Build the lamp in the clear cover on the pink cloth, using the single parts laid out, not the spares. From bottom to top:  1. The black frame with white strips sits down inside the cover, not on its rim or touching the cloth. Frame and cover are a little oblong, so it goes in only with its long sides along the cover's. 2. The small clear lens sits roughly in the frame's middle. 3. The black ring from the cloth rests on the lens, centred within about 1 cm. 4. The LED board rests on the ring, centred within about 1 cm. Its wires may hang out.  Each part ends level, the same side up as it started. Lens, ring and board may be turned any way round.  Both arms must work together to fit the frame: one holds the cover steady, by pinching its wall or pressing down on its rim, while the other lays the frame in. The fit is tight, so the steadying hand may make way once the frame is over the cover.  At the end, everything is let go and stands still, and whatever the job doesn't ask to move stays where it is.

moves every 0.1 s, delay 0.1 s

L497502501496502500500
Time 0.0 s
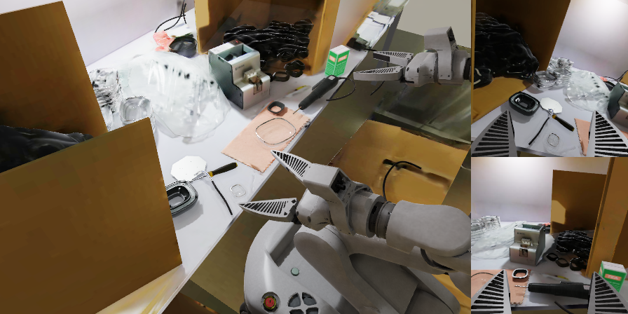C547 R589630462425533558561500579119e705596343 L511637361429536561553470579119e645596268

L495504502492505501500
L491504504487508502500e459528477
L489504505484510502500e445537477
L489502510484512503500
L488501510484511503500
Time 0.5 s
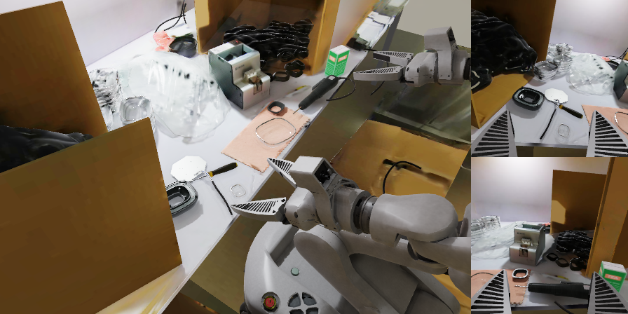C547 R589630462425533558561500579119e706596343 L508641361435548560561486578119e630607261

Re505500504 L487502509484511503500
Re506500505 L486501508484511504500e417521491
R489507497500499500495 L485501508484511504500
R479515495500498500495 L484505503482510503500
R474518494500498500494 L483507501479511503500e380445468
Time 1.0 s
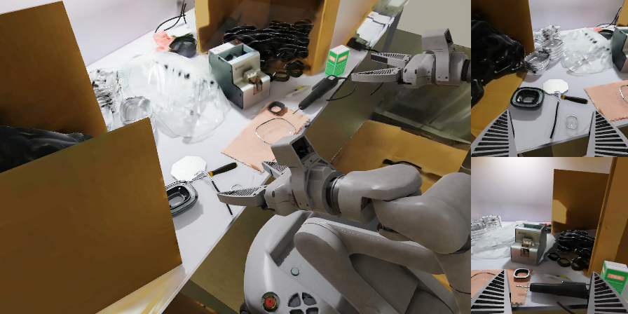C547 R587632461425533557561500580115e706597345 L504643365443559557574506567119e594616257

R473518495500498500494 L480507499476512503500e374433479
R473517496500497500494 L475505497473513504500e373417489
R473517496501497500494 L472504495472514505500e381403501
R473517496501498500494 L469503494472513506500e397393513
R473517495500498500494 L469502495474512507500e419389525
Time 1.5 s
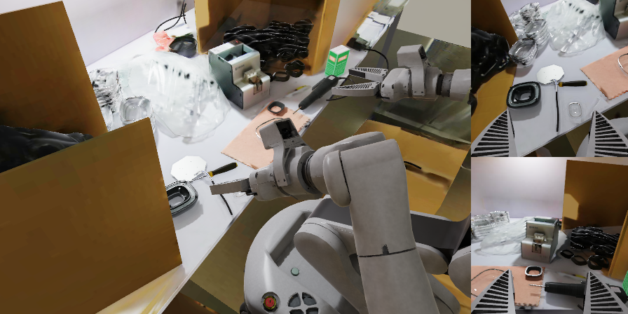C547 R572642457422533553557501582103e702609352 L500648368454575546586525545119e552590253

R473517496500498500494 L470500497477511507500e441389535
R473517496501498500494 L473498499481510506500e454421540
R473517496501498500494 L470491502484509507500
R472516496501498500494 L471488509484511506500e457501545
R472515497500498500494 L472486516482514506500e453487555
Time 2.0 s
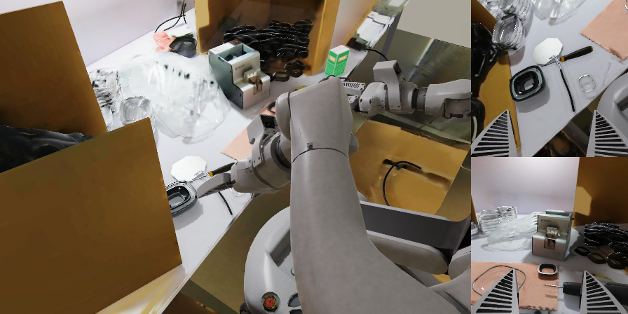C547 R560651454421534551554501584093e696616356 L494655364457585529590538523119e528562265

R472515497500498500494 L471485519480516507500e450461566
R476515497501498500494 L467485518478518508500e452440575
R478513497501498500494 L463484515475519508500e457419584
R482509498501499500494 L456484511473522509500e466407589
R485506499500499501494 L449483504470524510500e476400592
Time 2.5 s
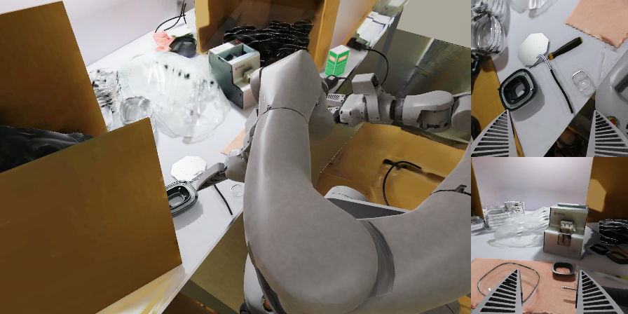C547 R548659451419534547551501586080e688623360 L494660372463591520593537501119e515556284

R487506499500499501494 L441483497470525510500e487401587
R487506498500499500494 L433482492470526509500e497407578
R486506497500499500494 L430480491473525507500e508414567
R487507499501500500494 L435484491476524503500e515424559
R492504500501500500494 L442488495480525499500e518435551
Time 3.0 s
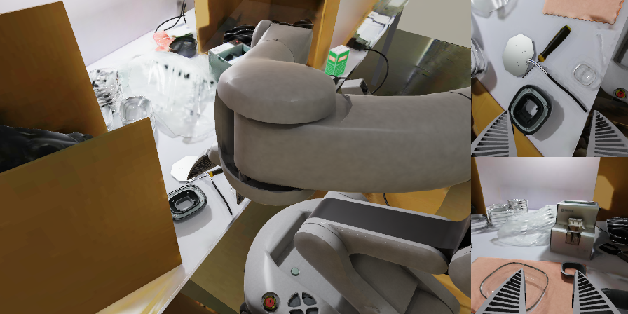C547 R542664450418534546549501587069e685625362 L484663375466594506587534466119e511536307

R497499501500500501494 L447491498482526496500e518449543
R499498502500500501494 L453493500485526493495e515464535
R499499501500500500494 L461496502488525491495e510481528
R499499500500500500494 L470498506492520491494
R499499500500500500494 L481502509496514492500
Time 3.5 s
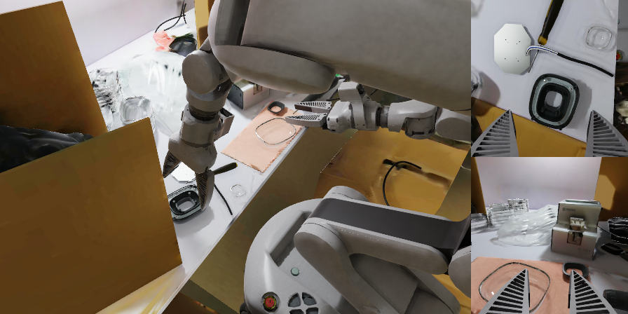C547 R541664450418534546549501587059e683626362 L469664375477597498573516434113e515523321

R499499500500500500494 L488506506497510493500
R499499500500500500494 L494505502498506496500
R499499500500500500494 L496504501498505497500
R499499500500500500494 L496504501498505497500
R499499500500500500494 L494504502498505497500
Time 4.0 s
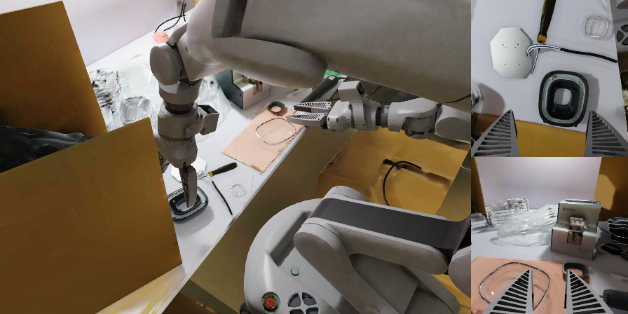C547 R541664450418534546549501587046e683626362 L464666378486599496564506423111e514526327

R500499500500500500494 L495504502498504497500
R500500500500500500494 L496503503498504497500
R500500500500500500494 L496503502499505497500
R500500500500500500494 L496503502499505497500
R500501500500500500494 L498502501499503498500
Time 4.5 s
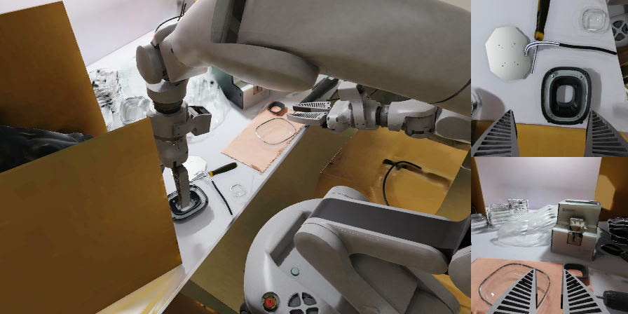C547 R541663450418534546549501587036e683626362 L462667378490599494559501419111e514529330

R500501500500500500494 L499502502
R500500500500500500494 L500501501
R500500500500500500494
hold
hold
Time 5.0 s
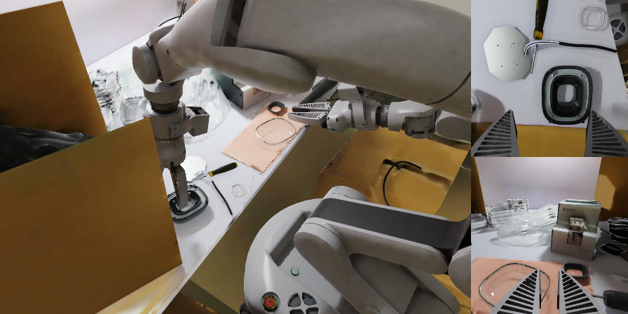C547 R541663450418534546549501587025e682626363 L461668378492599494557500418111e514530331

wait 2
R492505504 L507501498
R484511509 L513504494
R482513511500500501495 L516509490500499501495
R483512510500500501495 L517512488500498501495
R489512507500500501494 L511517492500499500494
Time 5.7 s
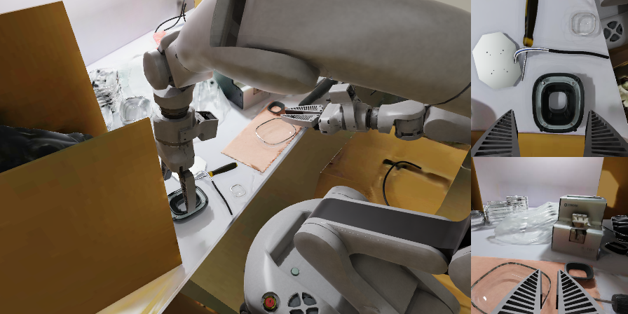C547 R536668453418534546549501587021e678628365 L467670376491599494557500418107e514530329

R493511505500500501494 L503521497500499500494
R497507503500500501494 L500516498500499500494
R499502502500500501494 L500507499500500500494
R500499501500500500495 L498501500500500501494
R500499501500500500495 L498500501500499501494
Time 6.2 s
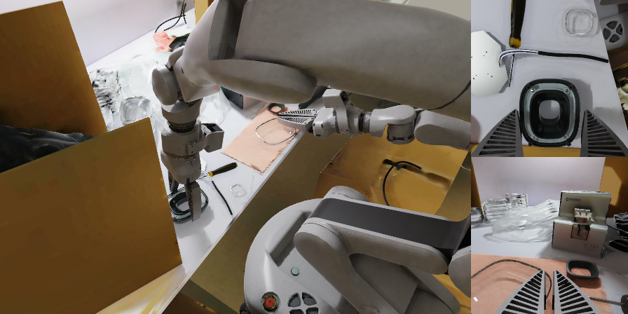C547 R534672454418534546549501587009e676630367 L469676375492599493557499418095e513532329

R500500501500500500495 L499500500500499500494
R500500500500500500495 L500500500500500500494
L500500500500500500494
L500500500501500500494
L500500500501500500495
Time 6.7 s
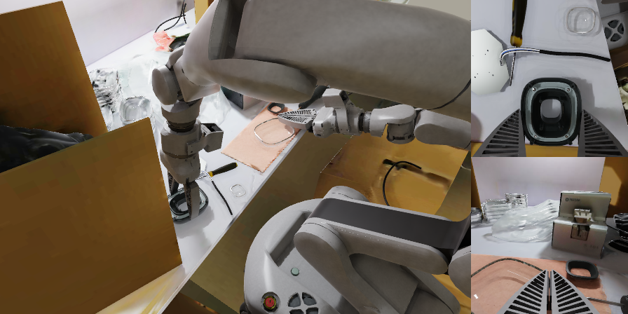C547 R534672455418534546549501587002e675630367 L468676375491599493557500418087e513532329

R500500500500500500507 L500500500500500500495
L500489501500500500507
L501479502
L505470507
L509467510
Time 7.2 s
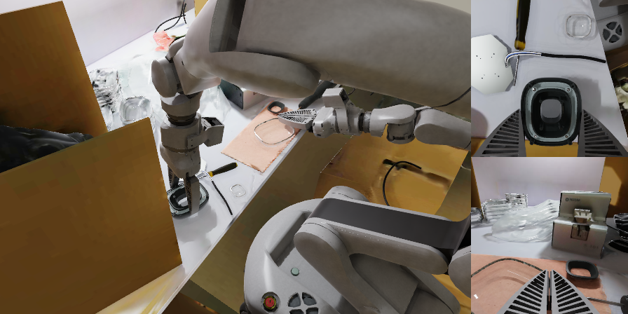C547 R534672455418534546549501587002e676630367 L469671376491599494557500418086e513529328

L507477509e503490494
L512488516e502496501
L519496519
L525498524
L525498526
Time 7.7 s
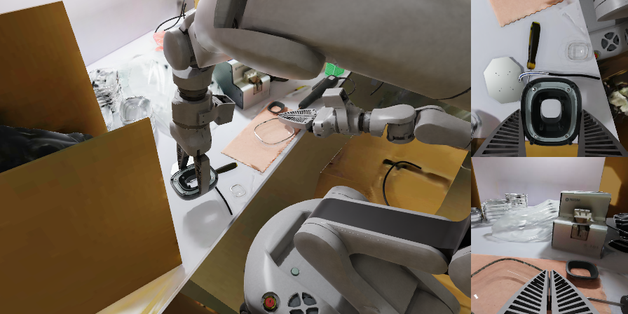C547 R534672455418534546549501587002e676630367 L476663384491599494557500418086e516524329

L524499526
L524499526
L525499526
L525499526e504506518
L524500526e504507518
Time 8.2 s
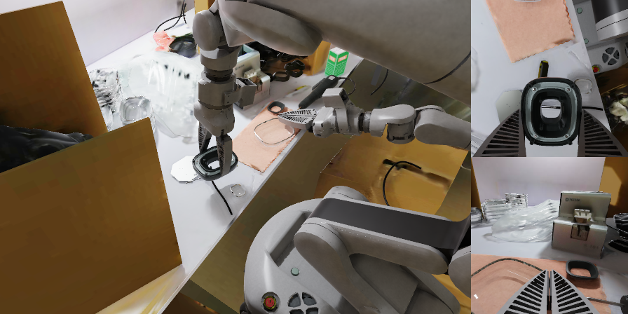C547 R534672455418534546549501587002e676630367 L489661400491599495557501418086e519524339

L524501523
L524500524
L524499525
L524499525
L524499526
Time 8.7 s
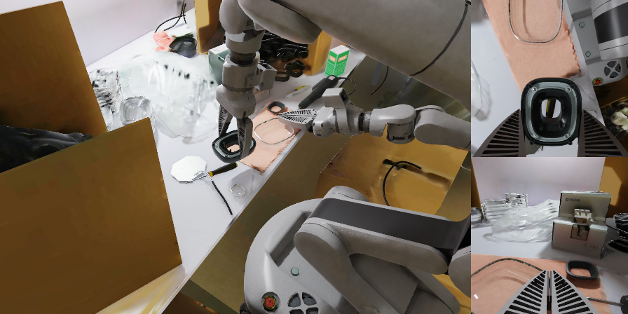C547 R534672455418534546549501587002e676630367 L500660411491599495557501418086e523526348

L524499526
L524499525
L515500514
L513500513
L514499515
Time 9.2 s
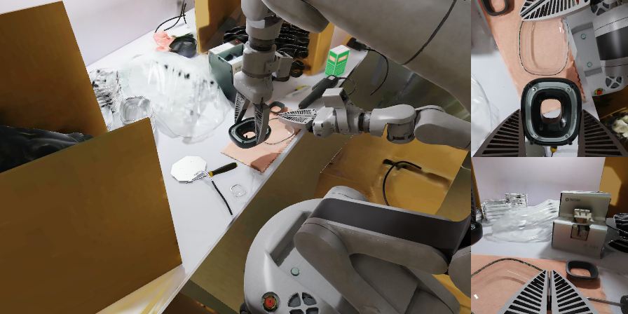C547 R534672455418534546549501587002e676630367 L510659423491599494557500418086e529528358

L516499516
L509500508
L507500506
L508500507
L509500508
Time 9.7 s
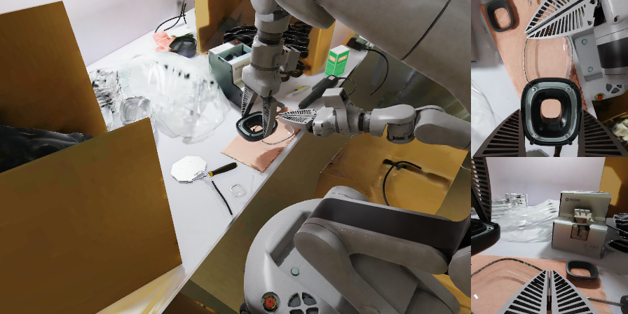C547 R534672455418534546549501587002e676630367 L515658429491599494557501418086e532529362

L507500506
L505500504
L505500503
L504500503
L504500504
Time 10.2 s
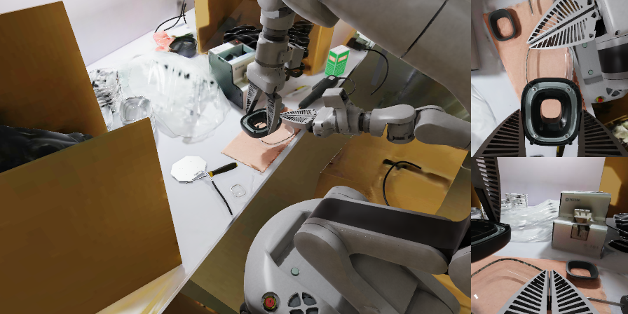C547 R534672455418534546549501587002e676630367 L518658431491599494557500418086e534530364

L504500504
L504500502
L502500500
Le504498503
Le504498503
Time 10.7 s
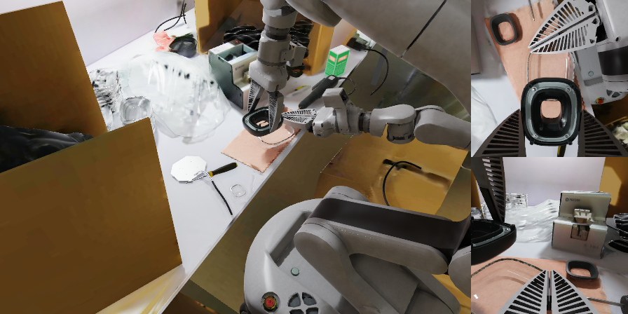C547 R534672455418534546549501587002e676630367 L519658432491599494557500418086e536530365

L498499501
L499499501
hold
hold
hold
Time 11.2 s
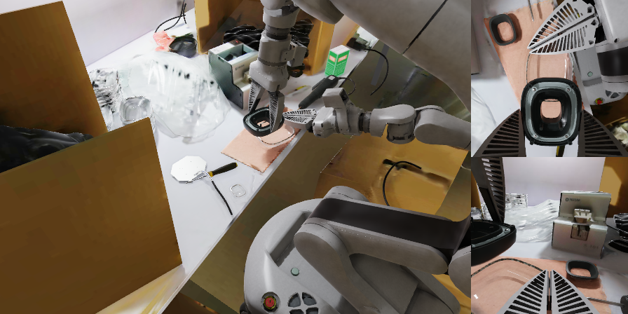C547 R534672455418534546549501587002e676630367 L519658432491599494557500418086e537530366

hold
L510500508
L520501516500502500500
L527502519499504500500
L527502518499504500500
L517502512
L507503504
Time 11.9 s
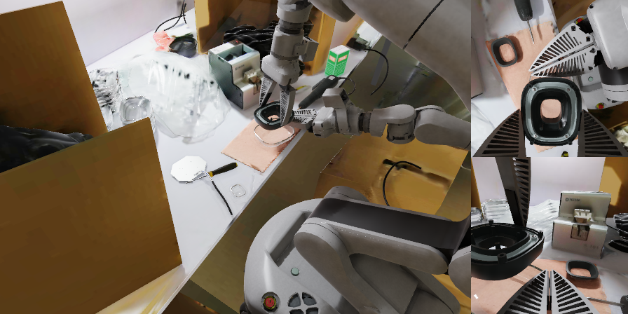C547 R534672455418534546549501587002e676630367 L528659440491599494554500416086e543532371

L502503500
L501503500
L500503500
L500503501
R500500500500500500514
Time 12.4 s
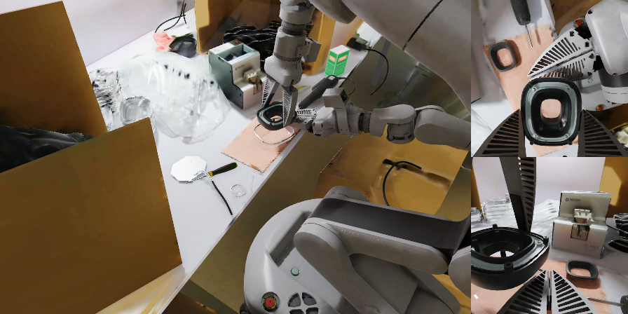C547 R534672455418534546549501587002e676630367 L529660440491599494554500416086e544533372

R500500500500500500513
R500500500500500500508
hold
hold
hold
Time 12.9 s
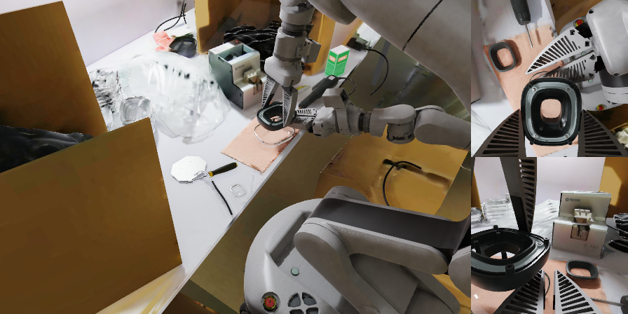C547 R534672455418534546549501587013e677629366 L529660440491599494554500416086e544533373

R506497497
R511493494
R517494490
R520495488
R523495500 Le505497502
R525495513 Le505497502
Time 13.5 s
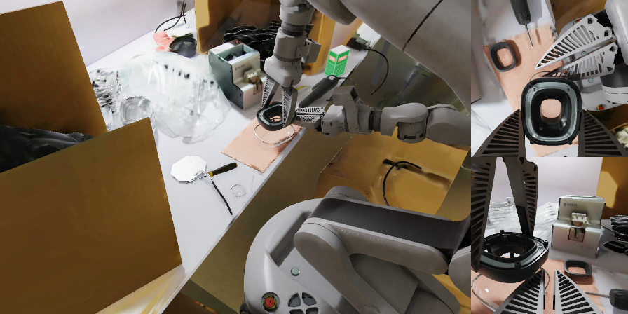C547 R541667452418533546549501587013e681628366 L529661440491599494554500416086e544534373

R521495522499497497511 L499508500
R514497522498493495511 L500519499
R501496522498489493524 L501526498
R491497520497486491519 L501527498
R486495521497485491528 L501520498
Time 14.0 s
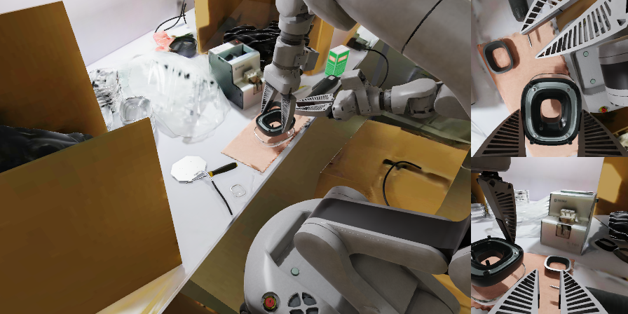C547 R545667462416544532537501593039e682631379 L529668441491599494554500416086e545537374

R485494523498485491519 L501513498
R486495523498486491527 L500509499
R486495525499486490519 L499509499
R491495518500492494511 L500505499
R496494512501498498500 L500502499
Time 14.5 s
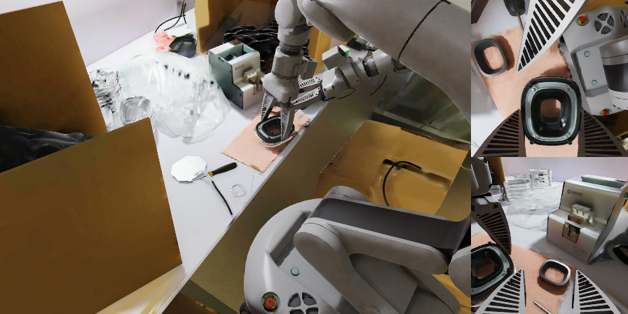C547 R540667469418556512516502599072e674635407 L529673440491599494554500416086e545541375

L499501499500500500514
L499501499500500500512
L500500499499500500507
L500500498
Le497502499
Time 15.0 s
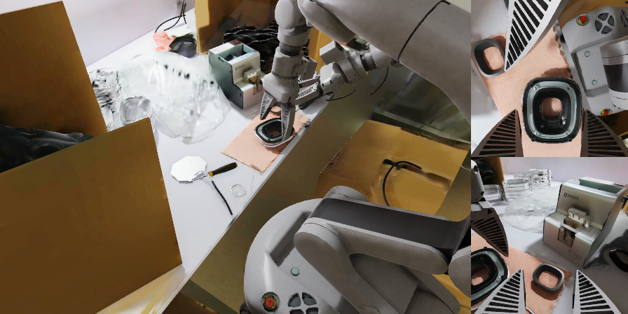C547 R539666471419557511515501599073e672635411 L529673441491599494554500416097e545541375

L500501498
L500491496
L498479495
L491476485501499499500
L486479474502499498500
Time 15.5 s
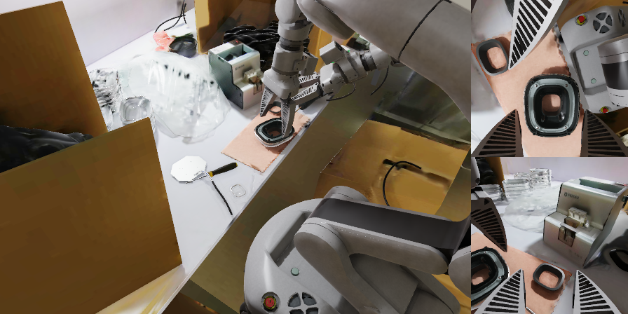C547 R539666471419557511515502599073e672635411 L529668439491599494553500415097e542538372

L487487479
L487495478501499498495
L487501471501500497495
L488501473501500497494
L488501472501500497494
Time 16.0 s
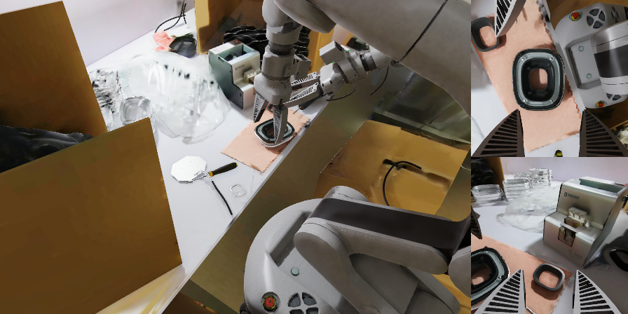C547 R539666471419557511515502599073e672635411 L522665428494600497553500415091e532531362

L486503468502500496494
L488502473501499497494e478499471
L487501474501499497494
L487503468501500497494
L488503472501500497494
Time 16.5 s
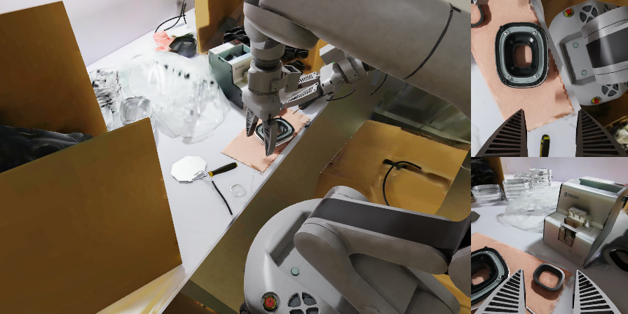C547 R539666471419557511515502599073e672635411 L515667413499600499552500415078e521529348

L488501474502500497494
L485502470502500497494
L488501474502499498495
L489500476502499497494
L489501474502500497494
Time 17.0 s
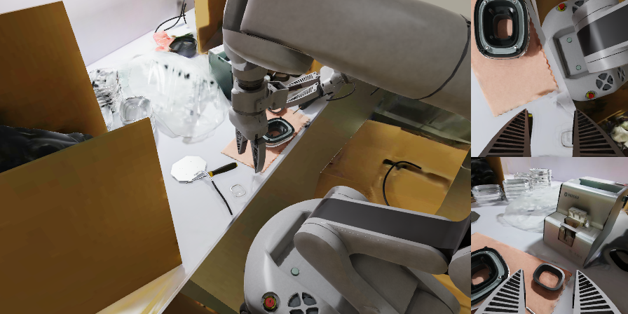C547 R539666471419557511515502599073e672635411 L510668402503600502552500415067e516528335

L489501475501500497495
L494500485e494504480
L495500488501500499494e495505482
L497502485501500498495
L497502485
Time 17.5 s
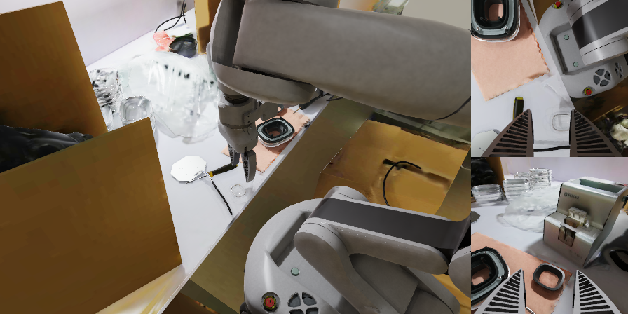C547 R539666471419557511515502599073e672635411 L505669394506600504551501414057e513529325

L497500489
L498500490
L499501491500500499500
L499500492
L499500493
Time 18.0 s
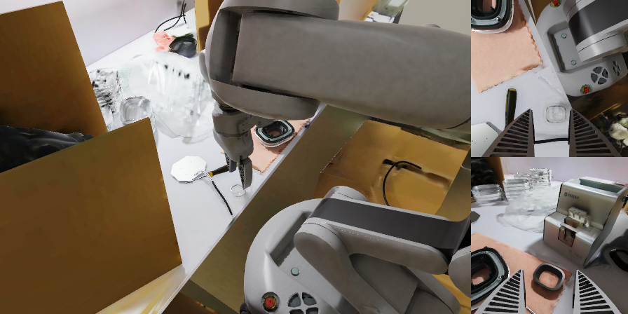C547 R539666471419557511515502599073e672635411 L503669390507600505551501414055e512530320

L499500493500500499500
L500501493
L500500494
L501500496
L502500497
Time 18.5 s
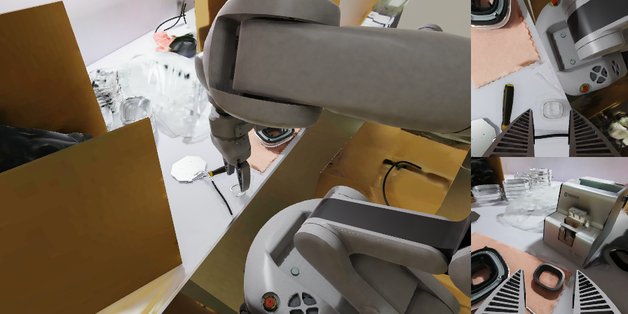C547 R539666471419557511515502599073e672635411 L502670388508600506551501414055e512530318

L502500498
L502500498
L501500498
L501500498
L502500498
L501500498
L501500498
L501500498
L501500498
L501500498
L501500498
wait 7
R493512501500500500496 L500512500500497499495
R486525502 L500523500500494499495
R481523505501500501495 L499525500500495500495
R480515507 L500520500
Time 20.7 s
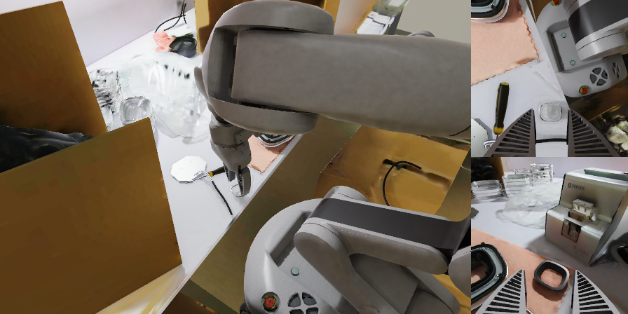C547 R535673470419557510514503599069e670635411 L503676387508599506555500417050e511533319

R487505506 L500511501
R495499504 L499504501
R499499503501500500495 L498500502501499500495
R500499503501500500495 L497500502501499500495
R500499502501500500494 L498500502500500500494
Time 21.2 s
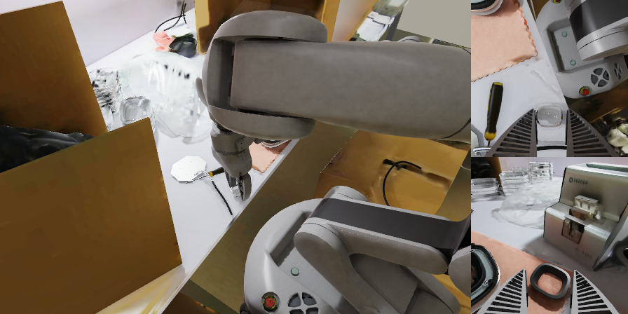C547 R532675471418557510514502599065e667635411 L503679386509599506556500417045e510535320

R500499502501500500494 L499500503500500500494
R500499502501500500494 L500500502500500500494
R500499502501500500494 L500499502501500500494
R499499501501500500494 L499499502501500500495
R499499501501500500494 L499500502500500500495
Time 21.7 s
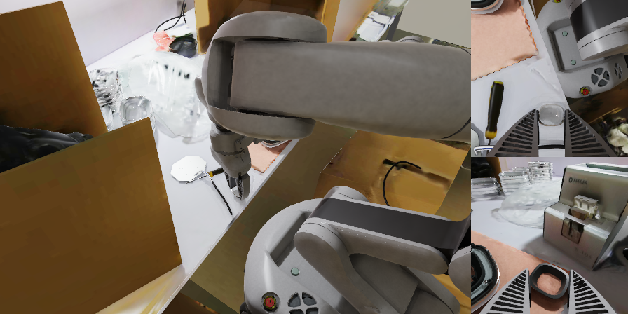C547 R532675472419557510514502599057e667635411 L503679386509599506556500417040e510535320

R499499501500500500507 L499500502500500501507
L500500502
R500489501 L500489502
R501478500 L499478502
R500470501 L501470508501494500500
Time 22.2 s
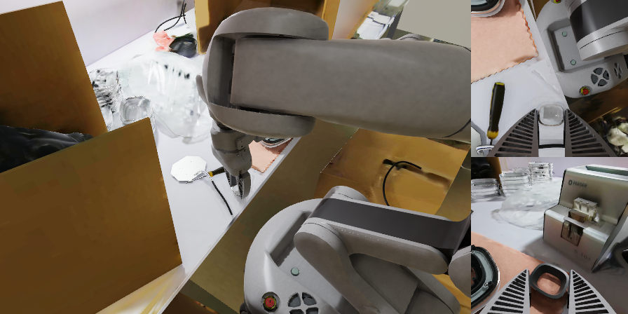C547 R532671472419557511514502599057e667635412 L503675386508600505555500417040e511534320

R499469500 L504468514501489500500e503489494
R499481500 L508480520500485500500
R499492500 L512495522499481500500
L513502523499480500500
L512503523499480501500
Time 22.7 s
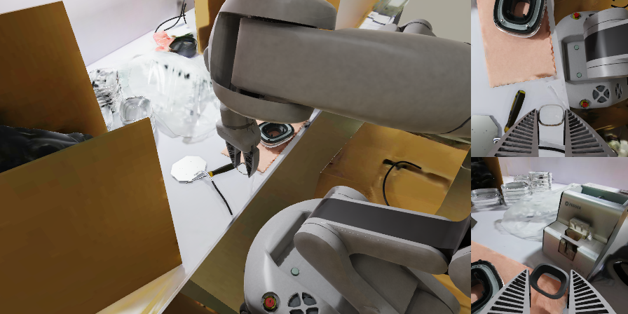C547 R532664472419557511514502599057e665635415 L507666396507599508574500432040e512531321

L512504522499479501500
L513504521498480500500
L513505520498480499500
L513505521499480500500e501521522
L514506520498480500500
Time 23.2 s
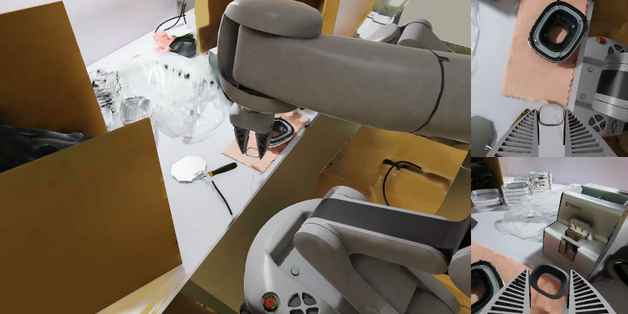C547 R532663472419557511514502599057e665635415 L513666410503599511594501467040e512538333

L514505520498480500500
L515505521499480500500
L514505521499480499500e512499529
L513503524499480499500e516488532
L507495533501480502500
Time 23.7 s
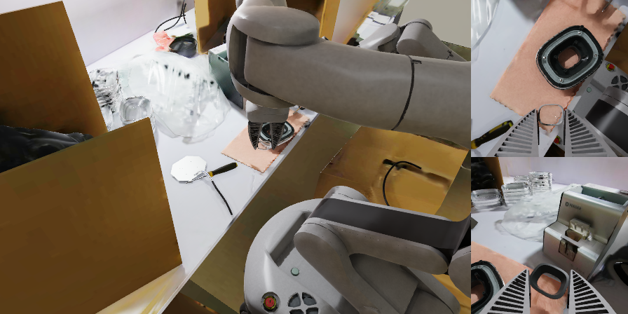C547 R532663472419557511514502599057e665635415 L521668419501600509600499503040e516543344

L509494533501480502500
L511497530501480501500
L506498520501488501500
L505499516500490501500
L507500516500488500500e514493517
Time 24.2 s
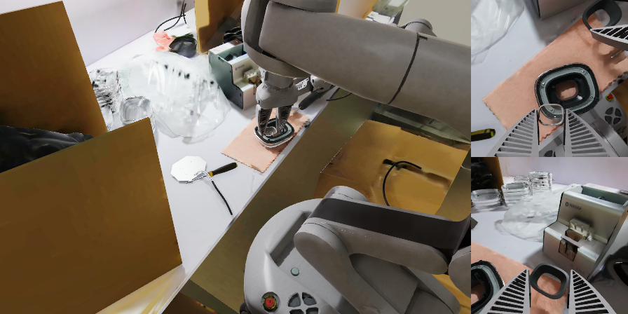C547 R532663472419557511514502599057e665635415 L526667430497600509595500530040e522540354

L507499518500488501500e516491518
L503496514501493501500
L503497511501494501500
L503500509500493500500
L504500509500494500500e512494511
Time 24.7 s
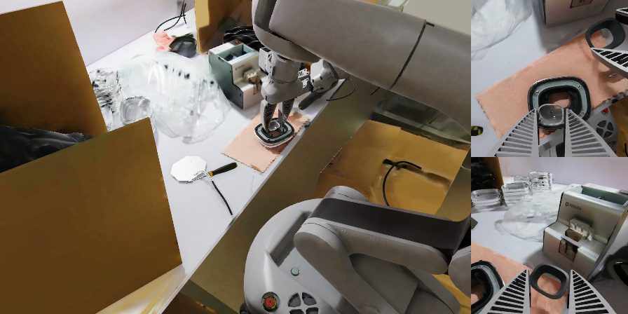C547 R532663472419557510514502599057e665635415 L528666435496599509590500543040e526539359

L503500507500495500500e512493510
L503496509501496501500
L503498508500496500500
L503500505500496500500
L503500505500496500500
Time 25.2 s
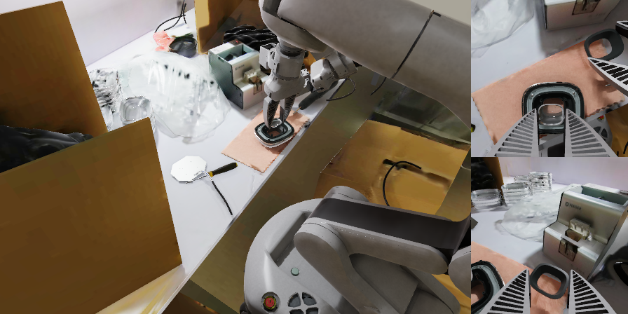C547 R532663472419557510514502599057e665635415 L530666438495599509586500550040e530537363

L503500504500497500500e506498505
Re504499503 L502500502e506498505
Re504499503 L501499503
L501499502
hold
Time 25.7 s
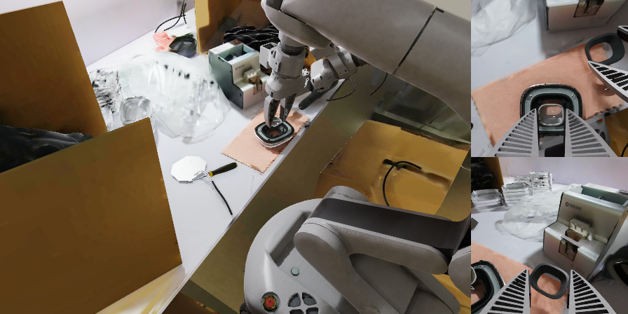C547 R532663472419557510514502599057e666634416 L530667439494599509585500553040e531537364

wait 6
L500510500
L500521500
L500522499
L501517499
L500509499
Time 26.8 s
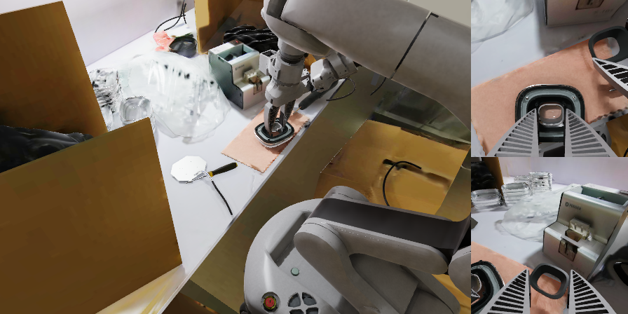C547 R532663472419557510514502599057e666634416 L531673440495599509585500553040e532540365

L499504499
L499501500500500500514
L499501500500500500506
hold
hold
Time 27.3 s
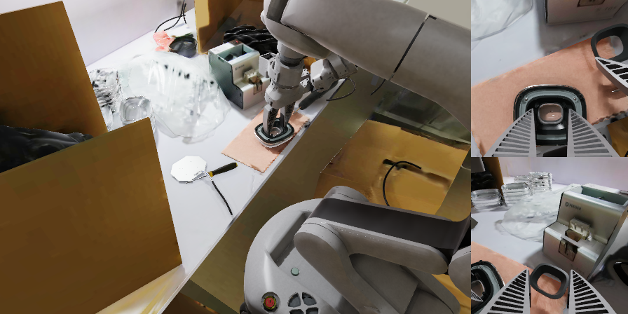C547 R532663472419557510514502599057e666634416 L531674440495599509584500554047e532541366

hold
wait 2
L499490499
L499479499
L490475494500499501505
L480478490500498501505
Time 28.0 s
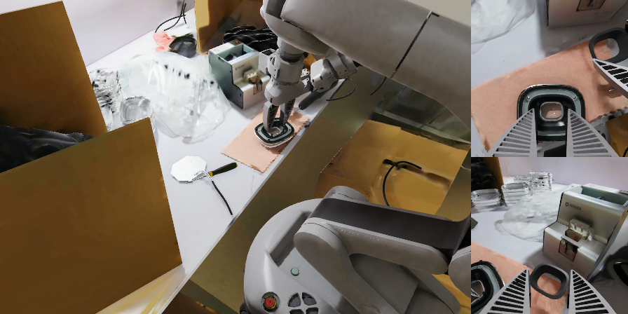C547 R532663472419557510514502599057e666634416 L530670439495599509584500554046e531539364

L472488486500497500511
L468497483500497500509
L467502482500497500512
L467502482500497500509
L467502482500497501512
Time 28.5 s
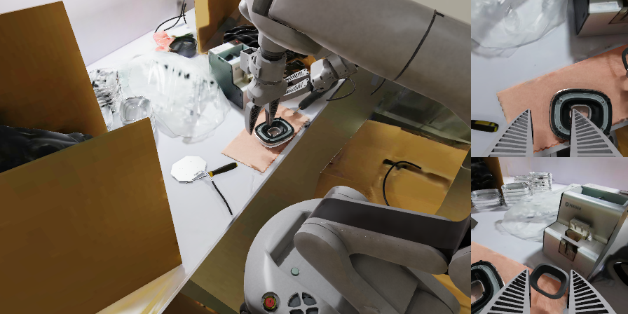C547 R532663472419557510514502599057e666634416 L516666432494599509582500557061e526536358

L466503482501496501509
L467503483501496500512e487505484
L468503482500497500509
L469503483500497500513
L468503482500497500509
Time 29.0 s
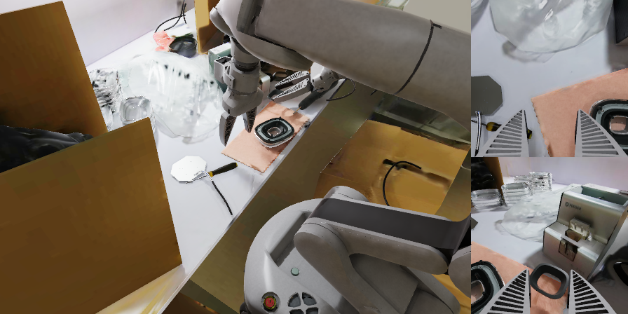C547 R532663472419557510514502599057e666634416 L500668424492599509579501561078e521538351

L467504481500497500512
L467504482500496500509
L468504482500496500513
L468504481500497500509e492510489
L481503487500498500505e493508491
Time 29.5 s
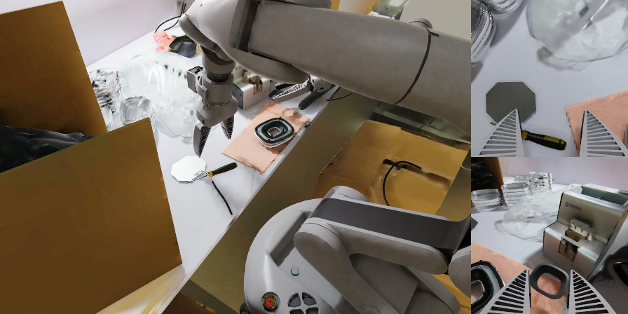C547 R532663472419557510514502599057e666635415 L484669417491599510576501565096e518540348

R499500490500503500500 L485504488500498499509
R498500482500506500500 L482503489500498500509
R500502478500506500500 L479502489500497500505
R502502488500504500500e503502487 L488502493
R502503491499503499500e503501492 L491502493500499500509
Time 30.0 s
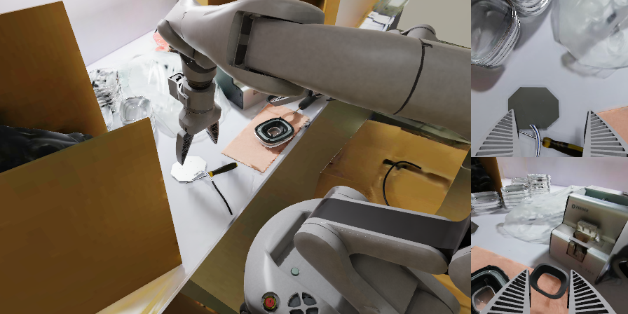C547 R530662466419556516520501598057e665636408 L475670412491599510573500568105e516543346

R502503490499503499500 L492502494500500500509
R500502488 L490501493500499500505
R501502490500502500500 L492501494
R502502494500503499500 L494501495
R502503495 L494501495
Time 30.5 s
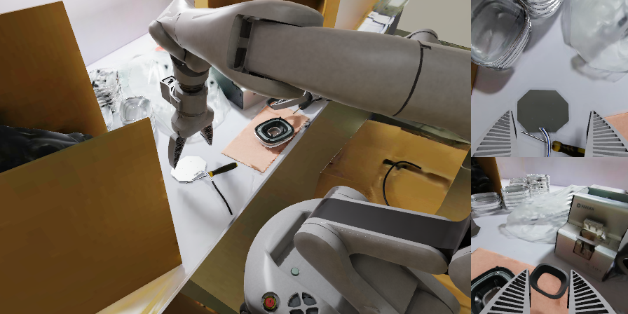C547 R530663462420556519524502597057e665637404 L471671409491599510573500569113e516543346

R502502496500502499500 L495501496
R502502497 L495501497
R502502496500502500500 L495502497500499500500
R503502498 L497501497
R502502499 L499501498
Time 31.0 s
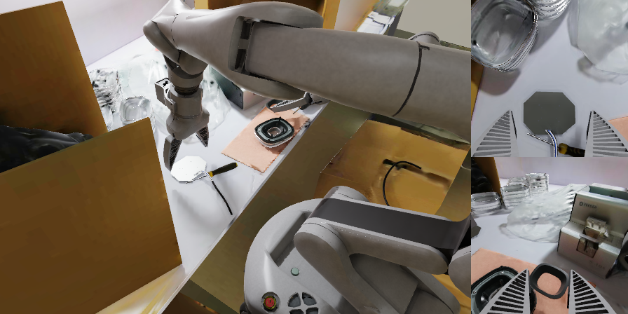C547 R530663460420557521526502596057e664637401 L468671408491599510572500569113e516544346

R502501501
R501501502
R501501502
R501500502
R501500502
R501501502
R502501502
R502500502
R502501502
R502501502
R502501502
R501501503
R501501495501503499500 L500511500500500500495
R500501486500505499500 L500522499500500500495
R499502474499507500500 L500523499499500500494
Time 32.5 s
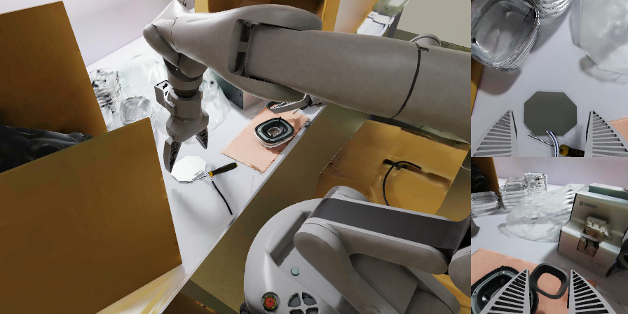C547 R530663458421557523529501596057e664637397 L468673408491599510572500569109e516545346

R499502470499509500500 L500517500
R498503466499509500500 L501512500
R499502467499509500500 L501510499
R499508475499507500500 L500506500
R500514483499505500500 L499503501
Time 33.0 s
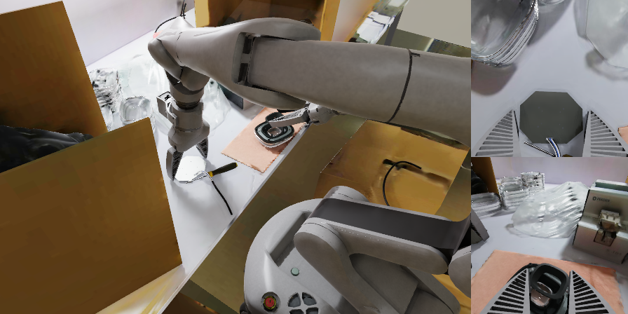C547 R528664443425557534542502591057e663635379 L468680407491599509572500570105e517550349

R502516493499503499500
R502514497
R501508501
R502504502
R502501503501501500514 L501500499500501500495
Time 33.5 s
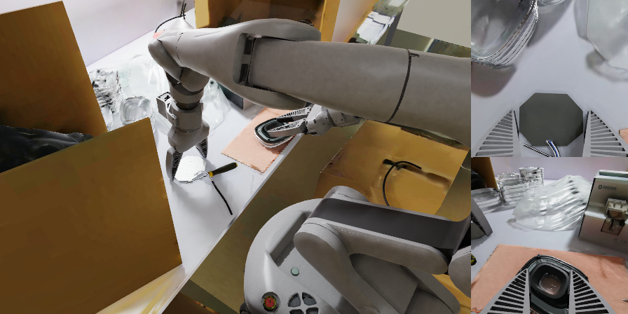C547 R528669440426557535545503589057e664633373 L468681408491599510572500570105e517550349

R502501503501501500512 L501500499500501500495
R502502501500500500508 L500499500500500500494
R501502501 L499499501500500501494
R501501501 L499499501500500500494
L499499500500500500494
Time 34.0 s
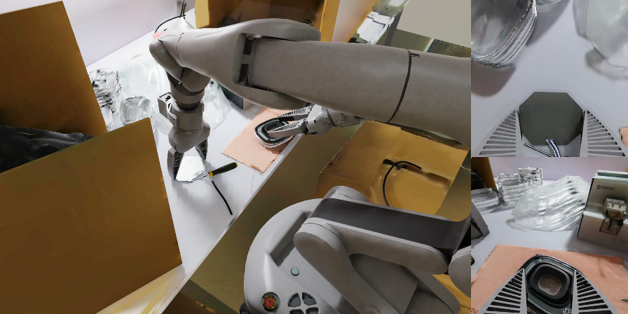C547 R528669440426557536545502589067e664633373 L468681408491599509572500569094e517550349

L500500499500500500494e499499497
L501500499500500500495
L500500500500500500495
R506493498 L499494501500500500507
R510486496 L499489501
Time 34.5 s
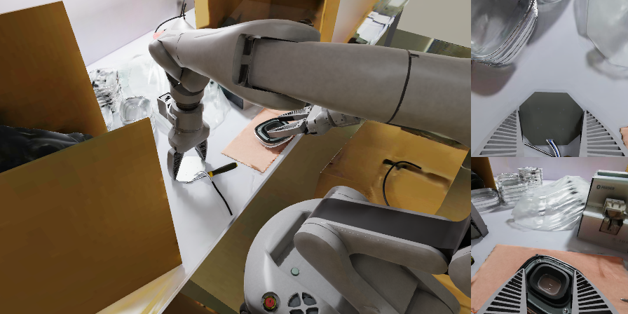C547 R529668440426557536545502589067e665633372 L468681407491599509572500569093e517549348

R514483493 L500479502
R516483491 L501473502
R519483491 L500469502
R520483491 L500468501
R517488493 L500479502
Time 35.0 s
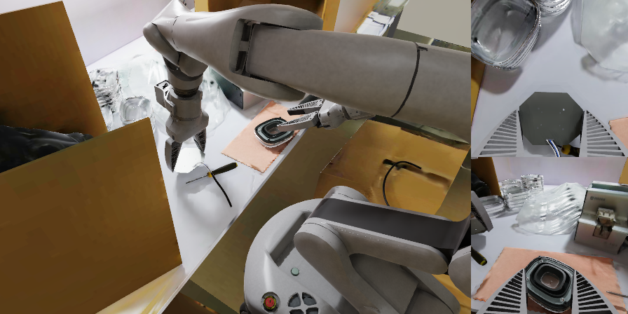C547 R536658436425556536545503589067e668632370 L468669407491599509572501569093e516544347

R512493495 L500491502
R508496497 L501498501
R506497498 L501498501
R506498498 L501498501
R506498498 L501498502
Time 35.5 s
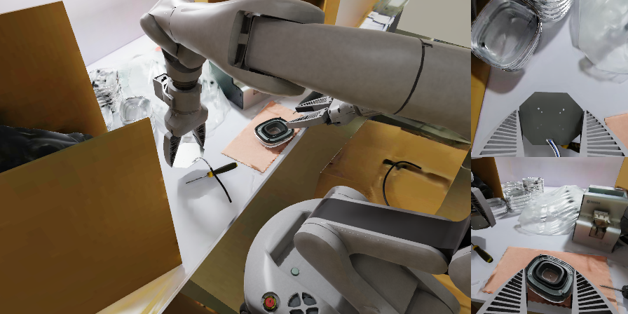C547 R539655435425556535545503589067e671631369 L468667407491599509572501569093e516542346

R505498498 L501498502
R505498499 L501498502
R504499499 L501498502
R503500500 L501498502
R502501500 L501498502
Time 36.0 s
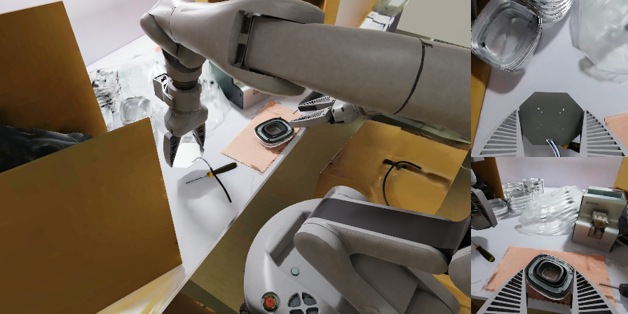C547 R541654434426557535545503589067e672631368 L468667407490599509572501569093e516542346

R502501501 L501498502
R502501501 L501498502
R502502501 L502498502
R501502501 L502499502
hold
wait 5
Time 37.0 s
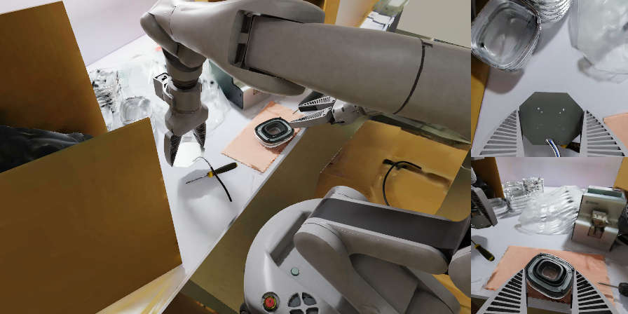C547 R541654434426557536545502589067e673631368 L468667407491599509572500569093e516542345

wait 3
R510500497 L507499504
R520500495 L514499508501501501500
R521500495 L523500513501503501500
R518501496 L528499515501503500500
R516500496 L530499517500503500500
R515500496 L529499517500503501500
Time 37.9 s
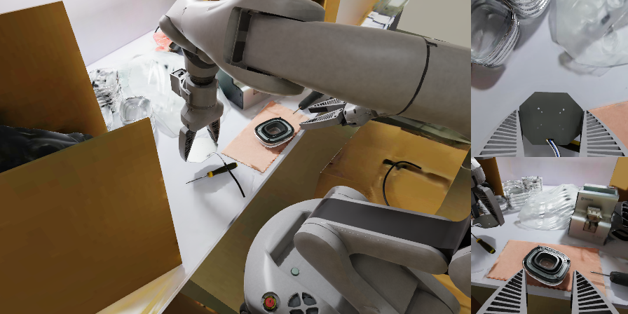C547 R549654432426557536545502589067e680628366 L478667412491599510574500567093e516540343

R515501495 L531500518500504501500
R515501495501500499500 L532500518501504500500
R510500497 L532500518501504500500
R503499498 L531500518500503500500
L532500518500503500500
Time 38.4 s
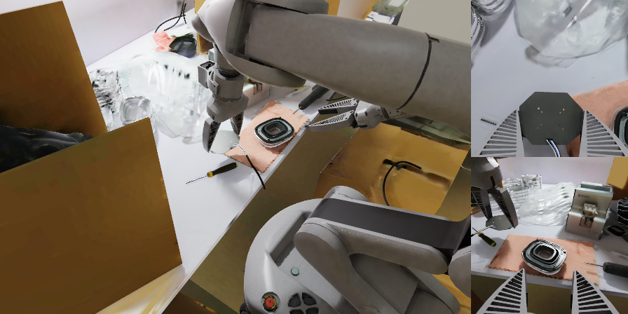C547 R554654431427557537545501589067e688625364 L493667421491599511578500563093e517539345

L532500518500504501500
L532500517500504501500
L532500518500504500500
L532500518500504500500
L533501517500503500500
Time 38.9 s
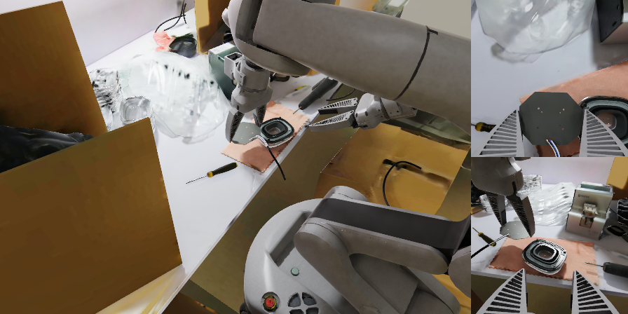C547 R554654430427557536545501589067e688625364 L510667430491599512582501558093e521538351

L534501517500503500500
L533502517500504501500
Re500497495 L531502516500503501500
Re500497494 L531502515500502500500e515496517
L525507512e514498516
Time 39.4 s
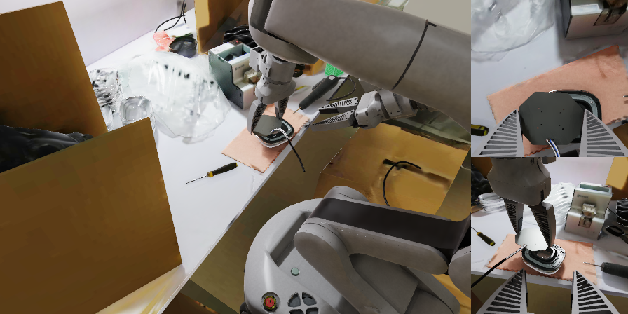C547 R555654431427557537545500589067e688625364 L524667437491599512584501555093e525538357

L518511511
L509512506
L504513502
L500508500
L499504500
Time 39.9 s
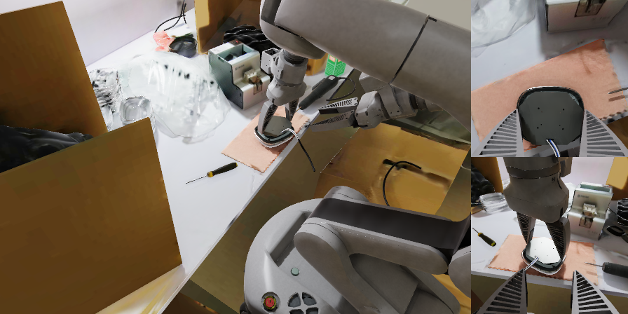C547 R554654431427557537545501589067e688624363 L530671440491599512584501554093e528539362

L499502500500501500514
L499502500500501500514
L499502500500500500510
L499502499
L499502499
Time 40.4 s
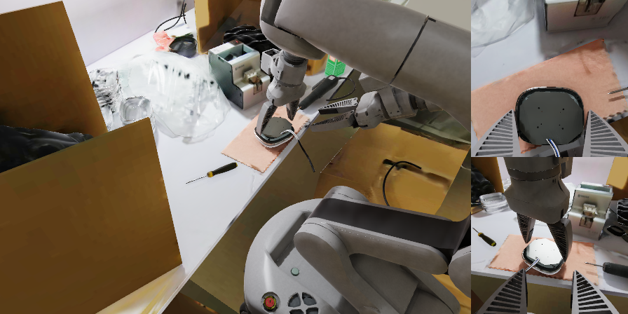C547 R554654430427557537545501589067e687624363 L530671440491599513584501554106e528539362

L499502500
L499502500
L499492499
L499483499
L496474497
L495473495
L494476494e501478492
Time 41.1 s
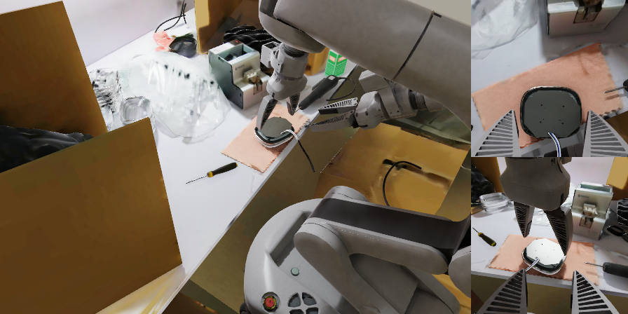C547 R554654430427557537545501589067e687624363 L530664440491599513584500554106e528536360

L496486496e504483497
L495488496
L497489495
Re500497495 L496491493
Re499497494 L496493494
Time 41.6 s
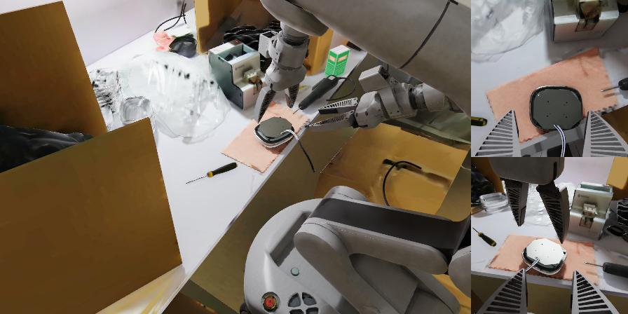C547 R554654431427557537545501589067e687624363 L528657438491599513584500554106e528529358

L497494494
L497495495e503490498
L497496495e504490499
L498495498
L500495497
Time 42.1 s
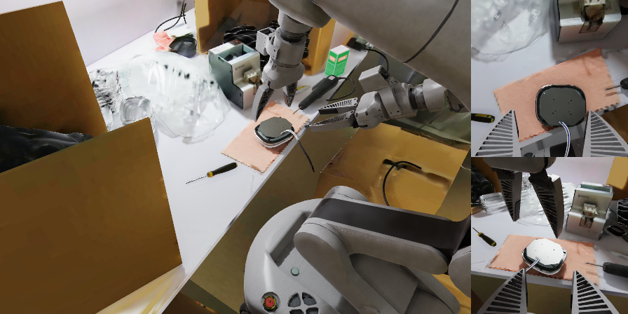C547 R554654430427557537545501589067e687624361 L526654436491599513584501554106e528525356

L500497496
L499499497
L499500498
L500501498
L499501498
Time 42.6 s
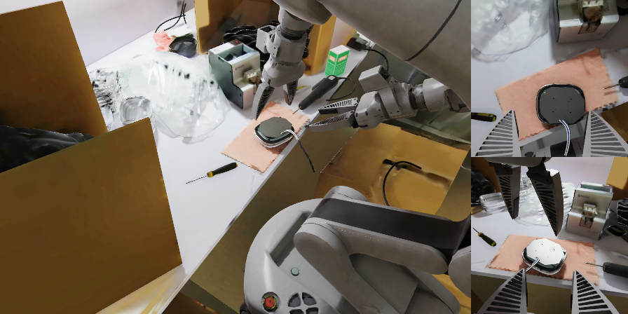C547 R554654430427557537545501589067e687624361 L526653435491599513584501554106e529524355

L499501498
L499501498
L500501498
L500502498
L499502498
L499501499
hold
L499501499
L500502499
L500502499
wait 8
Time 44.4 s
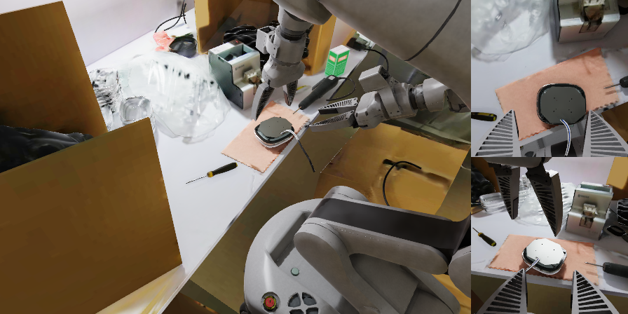C547 R554654430427557537545501589067e687624361 L526653435491599513584501554106e529524355

hold
hold
hold
hold
hold
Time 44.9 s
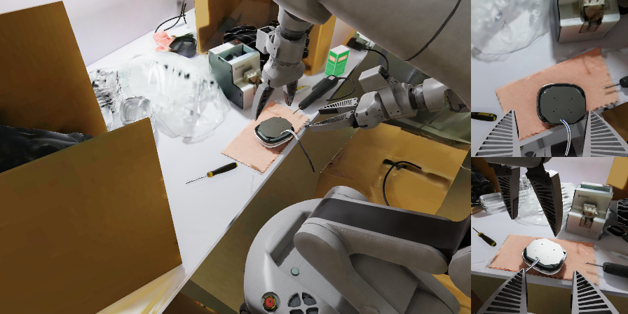C547 R554654430427557537545501589067e687624361 L526653435491599513584501554106e529524355

done
